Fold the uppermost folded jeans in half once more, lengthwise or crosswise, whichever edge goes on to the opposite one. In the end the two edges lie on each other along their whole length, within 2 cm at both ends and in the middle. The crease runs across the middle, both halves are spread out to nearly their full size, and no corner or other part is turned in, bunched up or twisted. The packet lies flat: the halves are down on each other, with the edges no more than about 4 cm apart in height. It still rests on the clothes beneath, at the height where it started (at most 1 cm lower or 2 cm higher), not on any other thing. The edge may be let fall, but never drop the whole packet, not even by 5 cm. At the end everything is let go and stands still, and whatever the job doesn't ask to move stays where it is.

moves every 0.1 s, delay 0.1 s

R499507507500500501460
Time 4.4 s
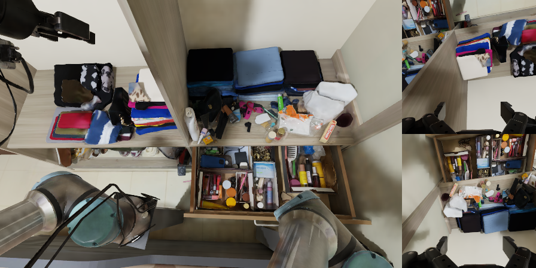C567 R608581307506588547401498516087 L427575342512586550402502521088

R498514514500499501460
R496530531499499503460
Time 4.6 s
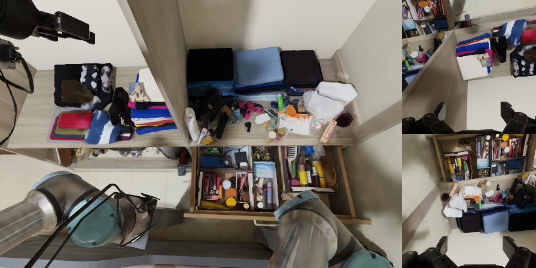C567 R608581308506588547401498516087 L427575342512586550402502521088

R494544545499498504490
R491559561499497506472
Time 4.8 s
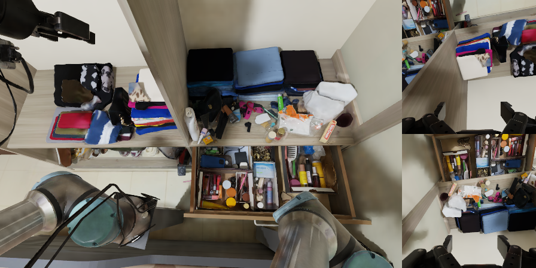C567 R608584310505588547401497516066 L427575342512586550402502521088

R489570571498497507487
R487577578498496508500
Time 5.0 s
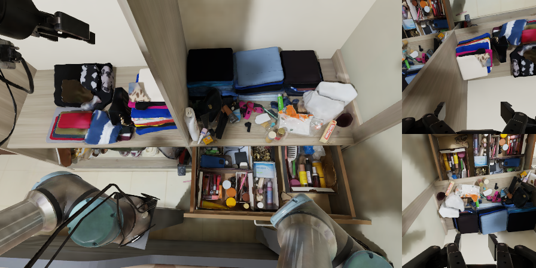C567 R607592319502588547401494514047 L427575342512586550402502521088

R486581582498496508500
R485583584498496508500
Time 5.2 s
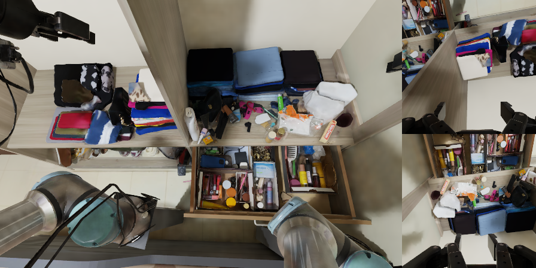C567 R606599326499589546401492513046 L427575342512586550402502521088

R485584585498496508500
R485584585498496508500
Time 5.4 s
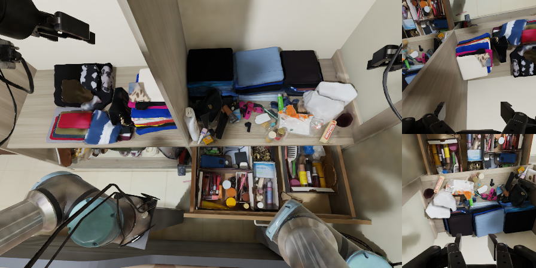C567 R605609337495589545401489512046 L427575342512586550402502521088

R485585585498496508500
R485584586498497508500
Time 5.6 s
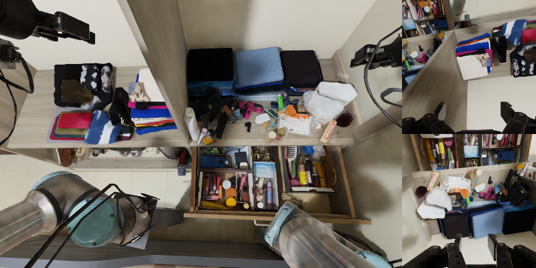C567 R603619347491589544402485510046 L427575342512586550402502521088

R485584586498497508500
R486584586498497508500
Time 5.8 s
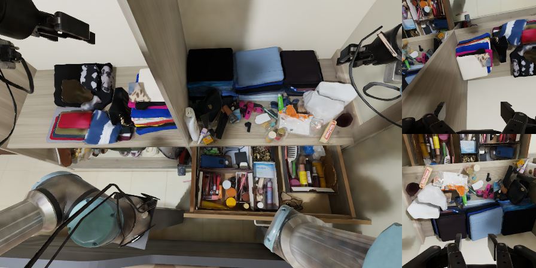C567 R601631360487589543402481508046 L427575342512586550402502521088

R486584586499496508500
R486584586499496508500
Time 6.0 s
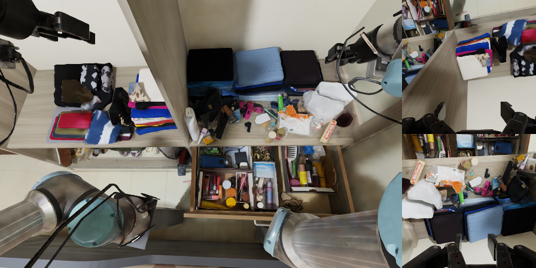C567 R600639367484589542403479508046 L427575342512586550402502521088

R486584586499496509500
R486584586498496509500
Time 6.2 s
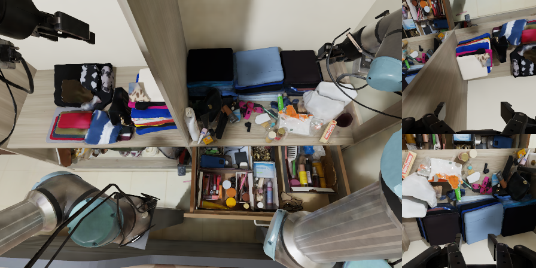C567 R599651380479589542403475506046 L427575342512586550402502521088

R486584585498496508500
R487579581498496508500
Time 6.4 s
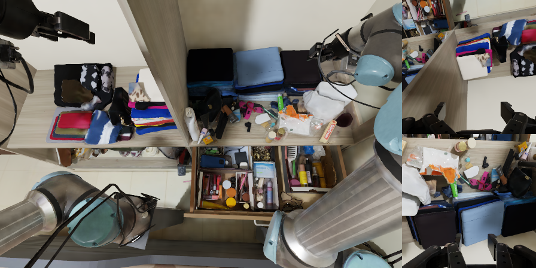C567 R597661391475588540404471504046 L427575342512586550402502521088

R488575576499497507500
R489566567499497506500
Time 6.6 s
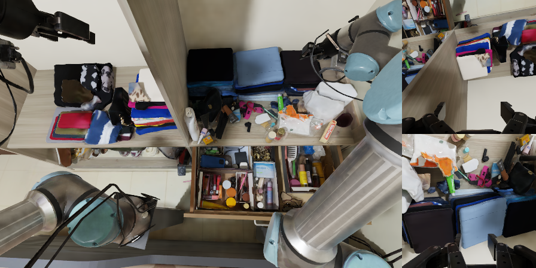C567 R596668398473588540405469503046 L427575342512586550402502521088

R490558559499497506500
R492548548499498505500
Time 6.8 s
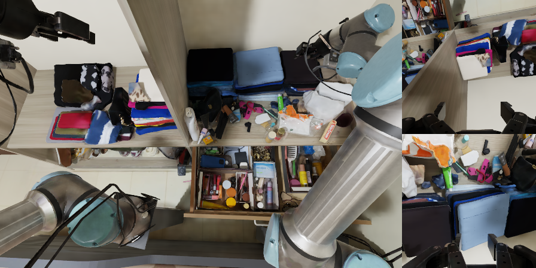C567 R595677406470587539406466502046 L427575342512586550402502521088

R493539540499498504500
R495527527499499503500
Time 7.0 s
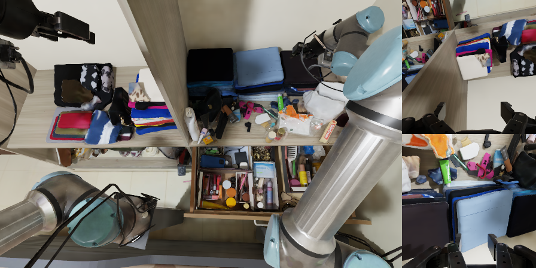C567 R594683413467586538407464501046 L427575342512586550402502521088

R497517517
R498509509
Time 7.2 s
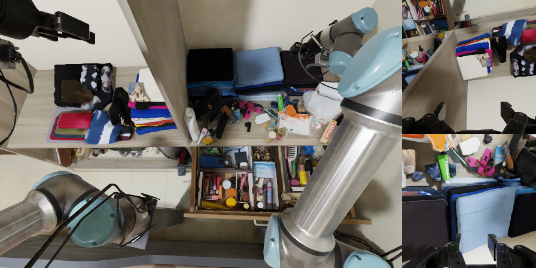C567 R593687417466586538407463501046 L427575342512586550402502521088

R499505505
R499503502
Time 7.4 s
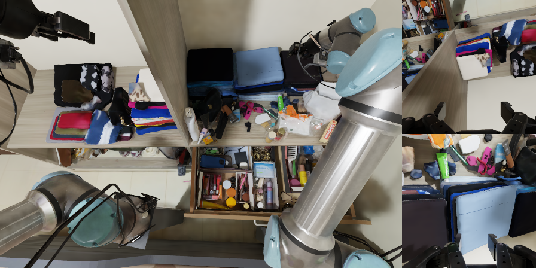C567 R593688418466586538407462501046 L427575342512586550402502521088

hold
hold
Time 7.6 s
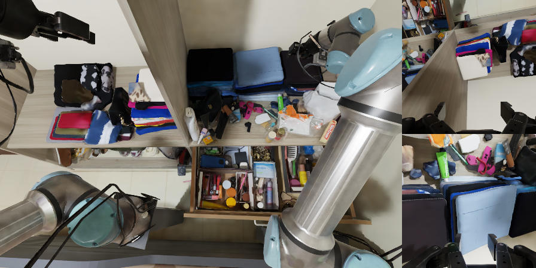C567 R593688418465586537407462501046 L427575342512586550402502521088

hold
hold
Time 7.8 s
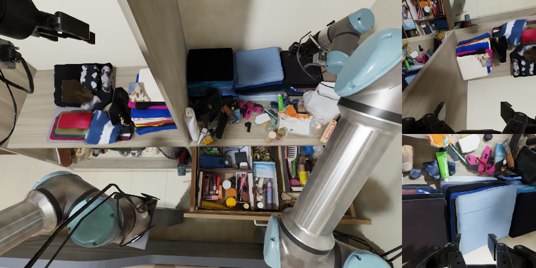C567 R593689418465586537407462501046 L427575342512586550402502521088

hold
R501504505500499501500
R502510510499499503500
R504522521497498506500
R505533530495497509500
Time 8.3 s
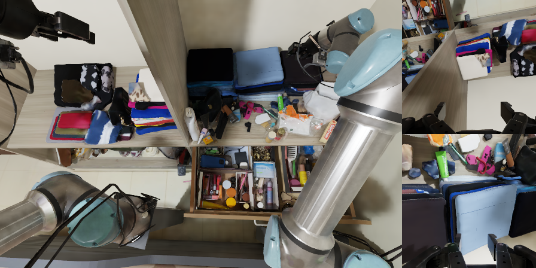C567 R593689419464586537408461501046 L427575342512586550402502521088

R504544536494496512500
R503551539493496514500
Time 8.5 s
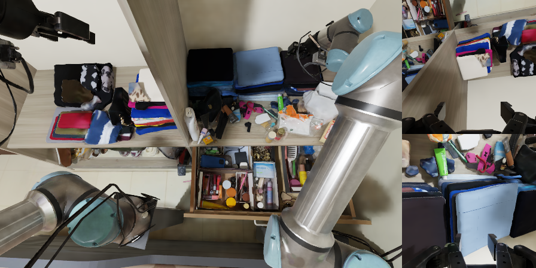C567 R594693422461585535409458500046 L427575342512586550402502521088

R499553535492496514500
R495552530493496514500
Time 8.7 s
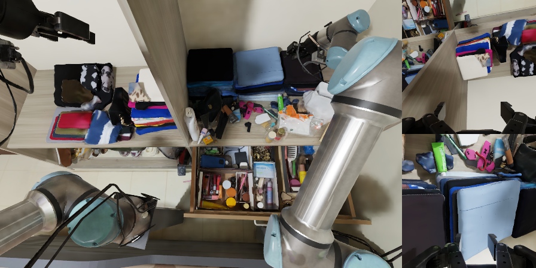C567 R594700428454583531412452500046 L427575342512586550402502521088

R492547522494497511500
R490543516496498508500
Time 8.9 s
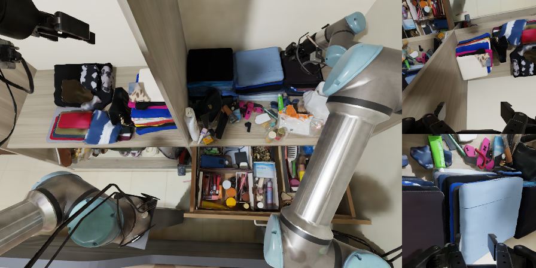C567 R593705431450582529415448500046 L427575342512586550402502521088

R490535510498499506500
R490528507499499504500
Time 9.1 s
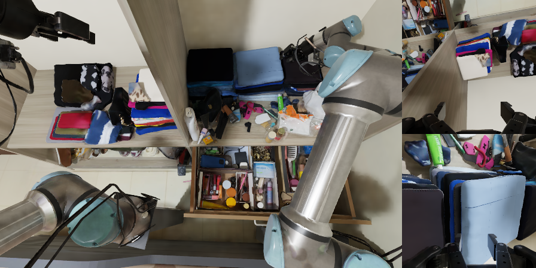C567 R593710433447580527417445501046 L427575342512586550402502521088

R492519504500499502460
R495512503500500501460
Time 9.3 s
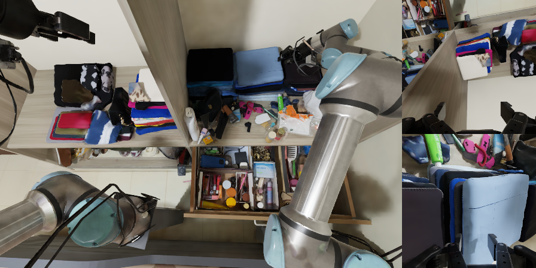C567 R591715434445579526418443500046 L427575342512586550402502521088

R497507501500500500460
R499503501
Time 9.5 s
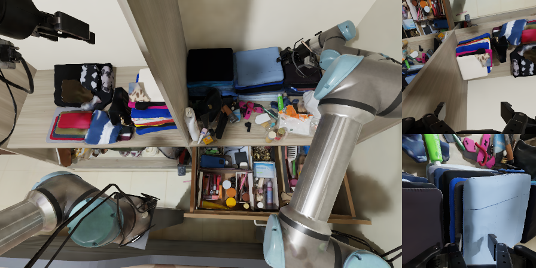C567 R591716434445579526418443500039 L427575342512586550402502521088

R500501501500500500467
R500501500500500500482
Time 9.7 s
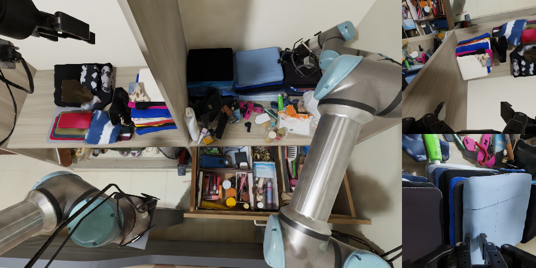C567 R590716435445579526418443500014 L427575342512586550402502521088

R500502500500500500490
R500501500500500500490
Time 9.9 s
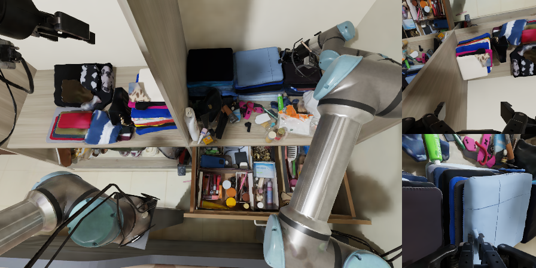C567 R590716435445579526418443500009 L427575342512586550402502521088

R500501500500500500490
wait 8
R499492500500500498490
R499484500500500495490
R494468500500500489490
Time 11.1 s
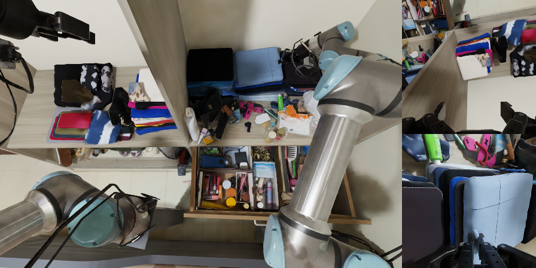C567 R590716435445579526418443500009 L427575342512586550402502521088

R489453500500500483490
R478443501500500478490
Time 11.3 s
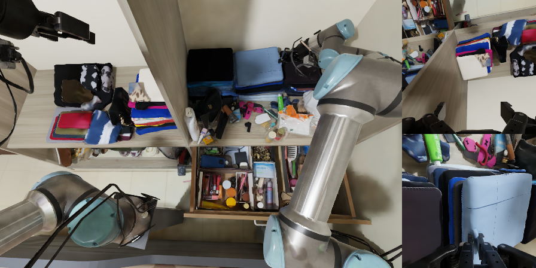C567 R590712435449582526415447501009 L427575342512586550402502521088

R468439501501500473490
R458442501501500470490
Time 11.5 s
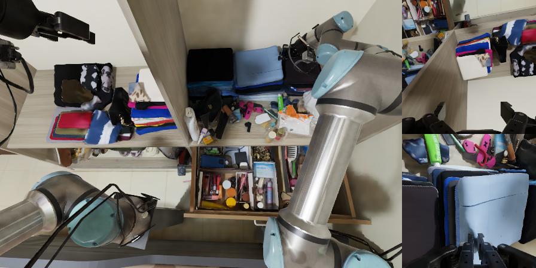C567 R587706435457587525410456501009 L427575342512586550402502521088

R450446500501500468490
R441456500501500467490
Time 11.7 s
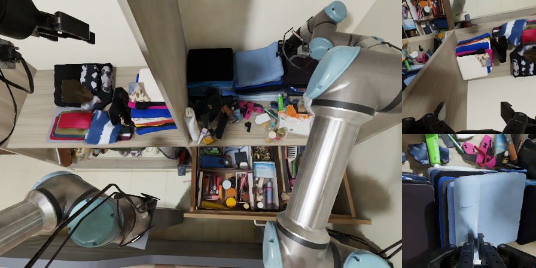C567 R583701435466591525406465500009 L427575342512586550402502521088

R435464500501500466490
R431476500501500466490
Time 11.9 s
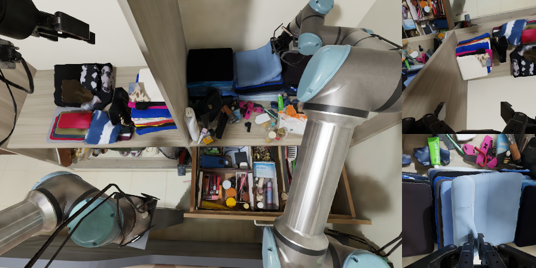C567 R574695435482595525402481500009 L427575342512586550402502521088

R428486500502500465490
R428499501502500465490
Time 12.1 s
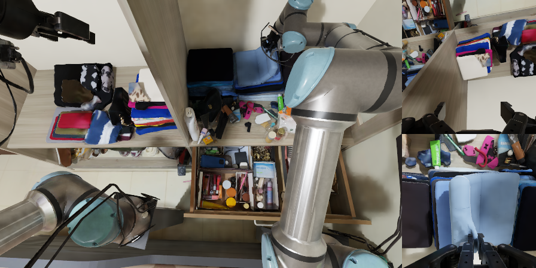C567 R566693435496597524400496500009 L427575342512586550402502521088

R428508501502500466490
R431522501501500467490
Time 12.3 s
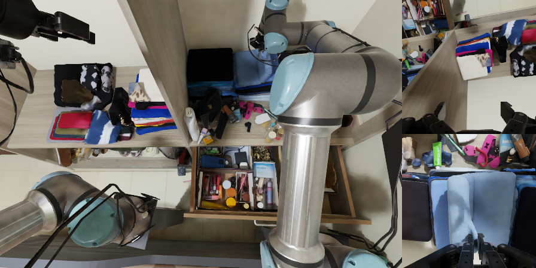C567 R559693435507597525400507500009 L427575342512586550402502521088

R435531500501500468490
R444539500501500472490
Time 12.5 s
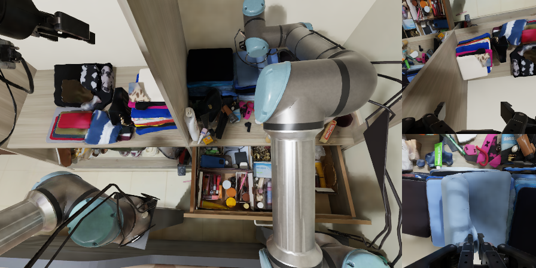C567 R551695435520595525402521500009 L427575342512586550402502521088

R452544500501500475490
R463545500501500480490
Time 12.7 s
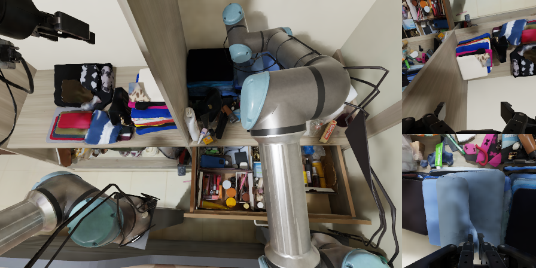C567 R544700435532591525406533500009 L427575342512586550402502521088

R471543500501500484490
R480537500501500488490
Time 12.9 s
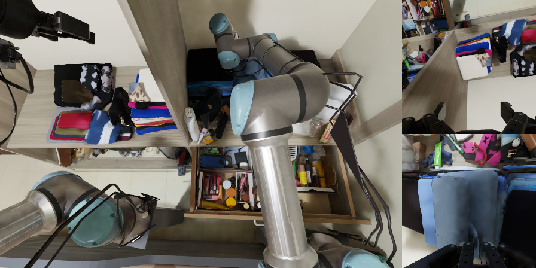C567 R539705436540588525409541500009 L427575342512586550402502521088

R486531500500500491490
R491521500500500494490
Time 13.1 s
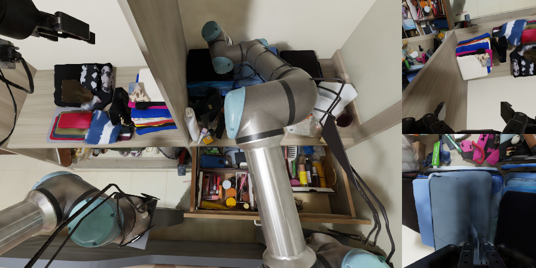C567 R536711436546585526412547500009 L427575342512586550402502521088

R495513500500500496490
R497506500
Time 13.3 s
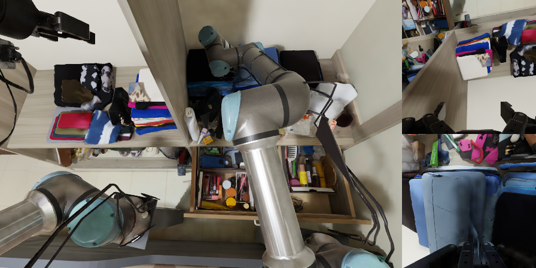C567 R535714436548584526413549500009 L427575342512586550402502521088

R498503500
hold
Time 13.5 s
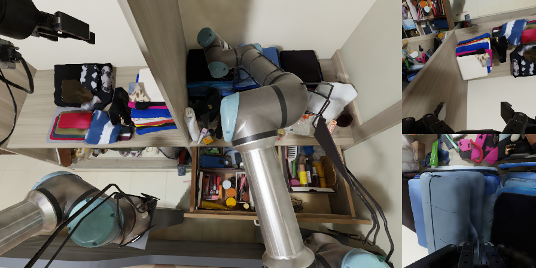C567 R535714436548584526413550500009 L427575342512586550402502521088

hold
hold
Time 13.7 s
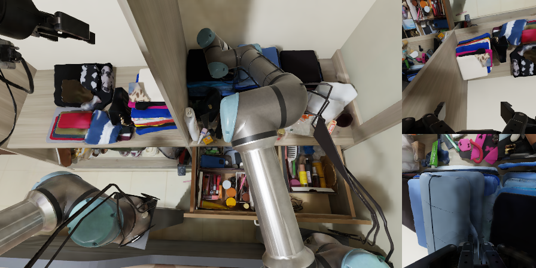C567 R534714436549583526414550500009 L427575342512586550402502521088

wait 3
R499499500500500500514
R498498500500500500512
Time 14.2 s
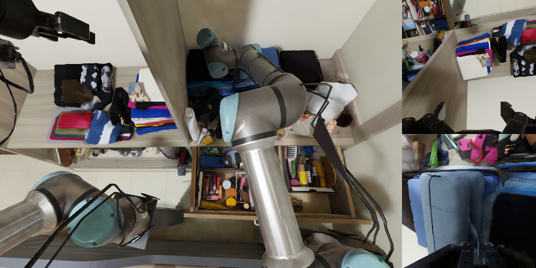C567 R534714436549583526414550500009 L427575342512586550402502521088

R494493500500500501524
R490488500500500502523
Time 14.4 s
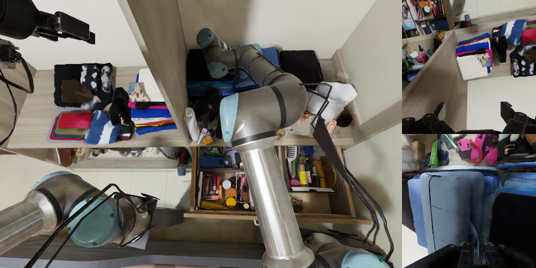C567 R534714436549584526414550500015 L427575342512586550402502521088

R489474495500500507528
R488459491500500511522
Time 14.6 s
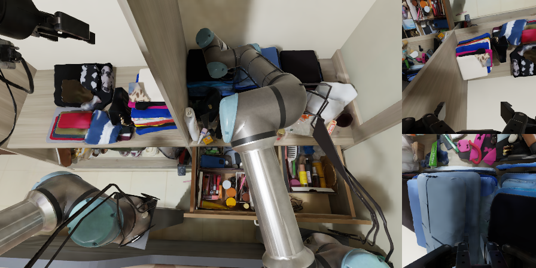C567 R533713435548584525413549500030 L427575342512586550402502521088

R492449478507497516524
R497443467514495519522
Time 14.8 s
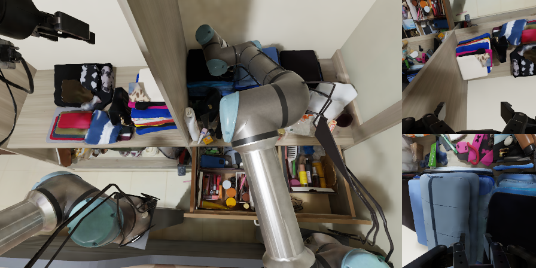C567 R531708434543586526411545500041 L427575342512586550402502521088

R502447456521493520524
R504452447525492520522
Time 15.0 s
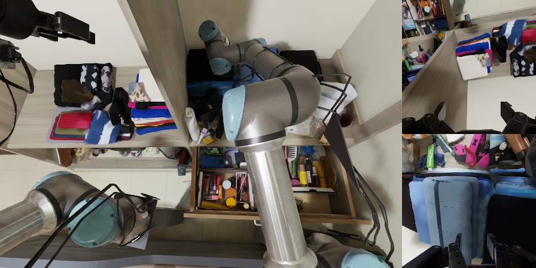C567 R530702430536588532407537501052 L427575342512586550402502521088

R506462443525493518524
R507469442524493517522
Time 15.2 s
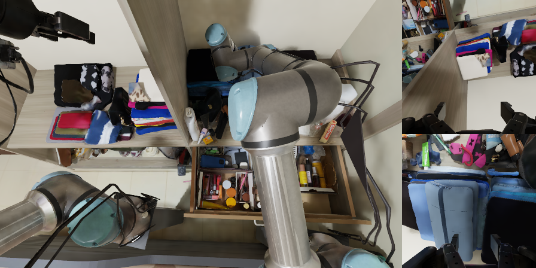C567 R531698426529587540405531501059 L427575342512586550402502521088

R507476447521494514523
R506481452518494512521
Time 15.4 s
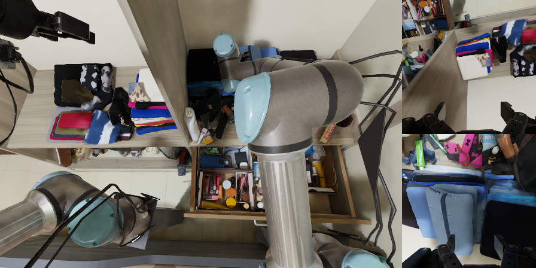C567 R531693417520583552403523501074 L427575342512586550402502521088

R505486466513496508512
R503491477508497505510
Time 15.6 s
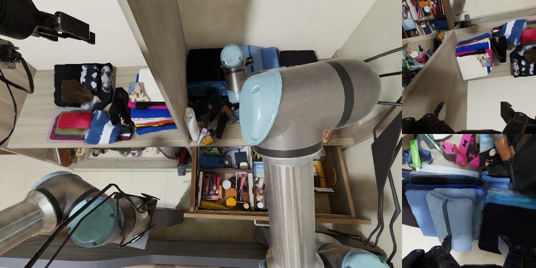C567 R532692413516581557402519501080 L427575342512586550402502521088

R502494487505499503500
R502496494
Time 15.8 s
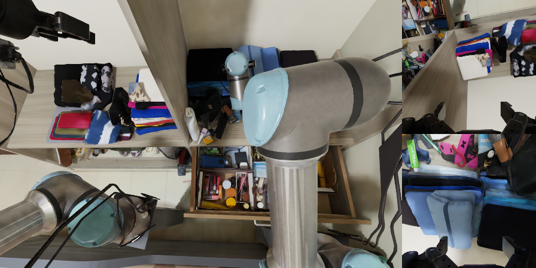C567 R532691410513579560401517500087 L427575342512586550402502521088

R501497497
R501498499
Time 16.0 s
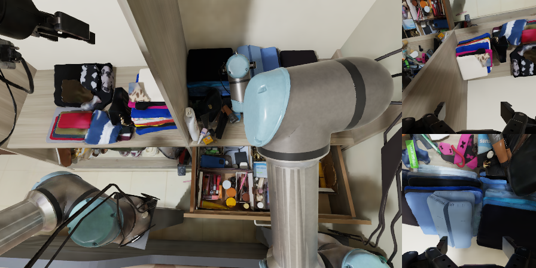C567 R532690409513578561401516500087 L427575342512586550402502521088

R501498500
hold
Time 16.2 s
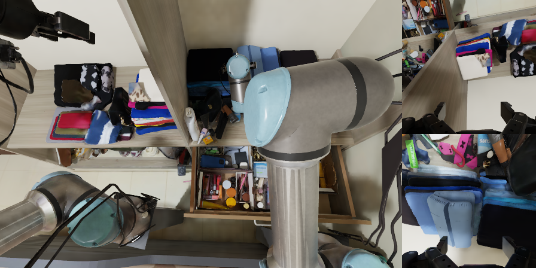C567 R532690409513578562401516500087 L427575342512586550402502521088

hold
hold
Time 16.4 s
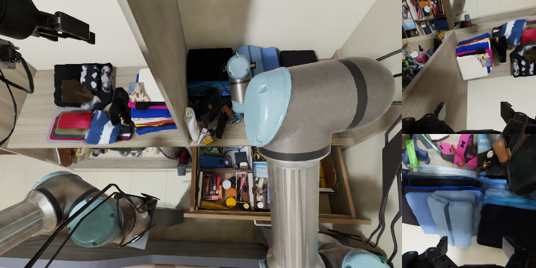C567 R532690409513578562401515501087 L427575342512586550402502521088

hold
hold
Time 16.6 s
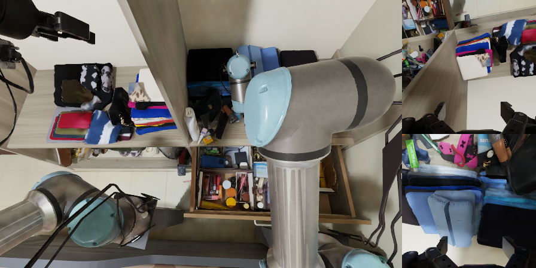C567 R533690409513578562401515501087 L427575342512586550402502521088

hold
hold
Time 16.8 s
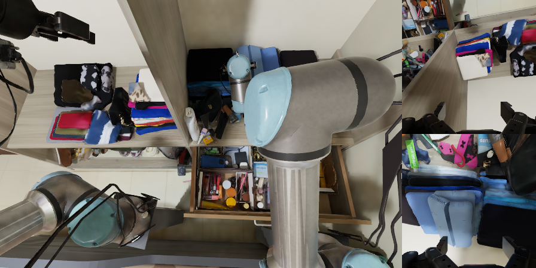C567 R533690409513578562401515501087 L427575342512586550402502521088

hold
hold
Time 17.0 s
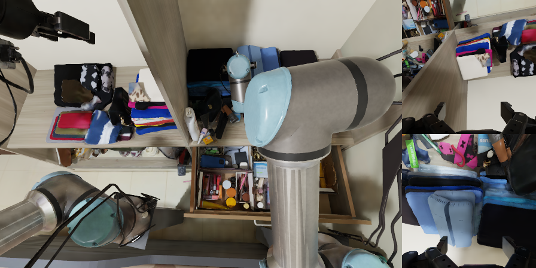C567 R533690409513578562401515501087 L427575342512586550402502521088

hold
hold
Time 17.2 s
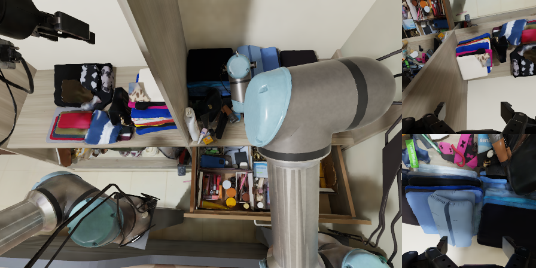C567 R533690409513578562401515501087 L427575342512586550402502521088

hold
hold
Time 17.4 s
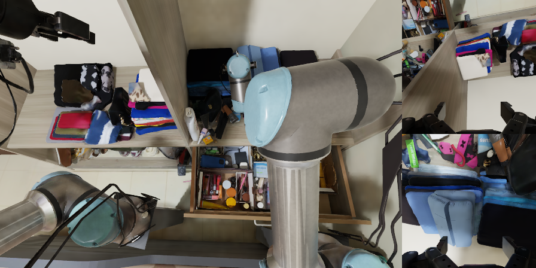C567 R533690409513578562401515501087 L427575342512586550402502521088

done
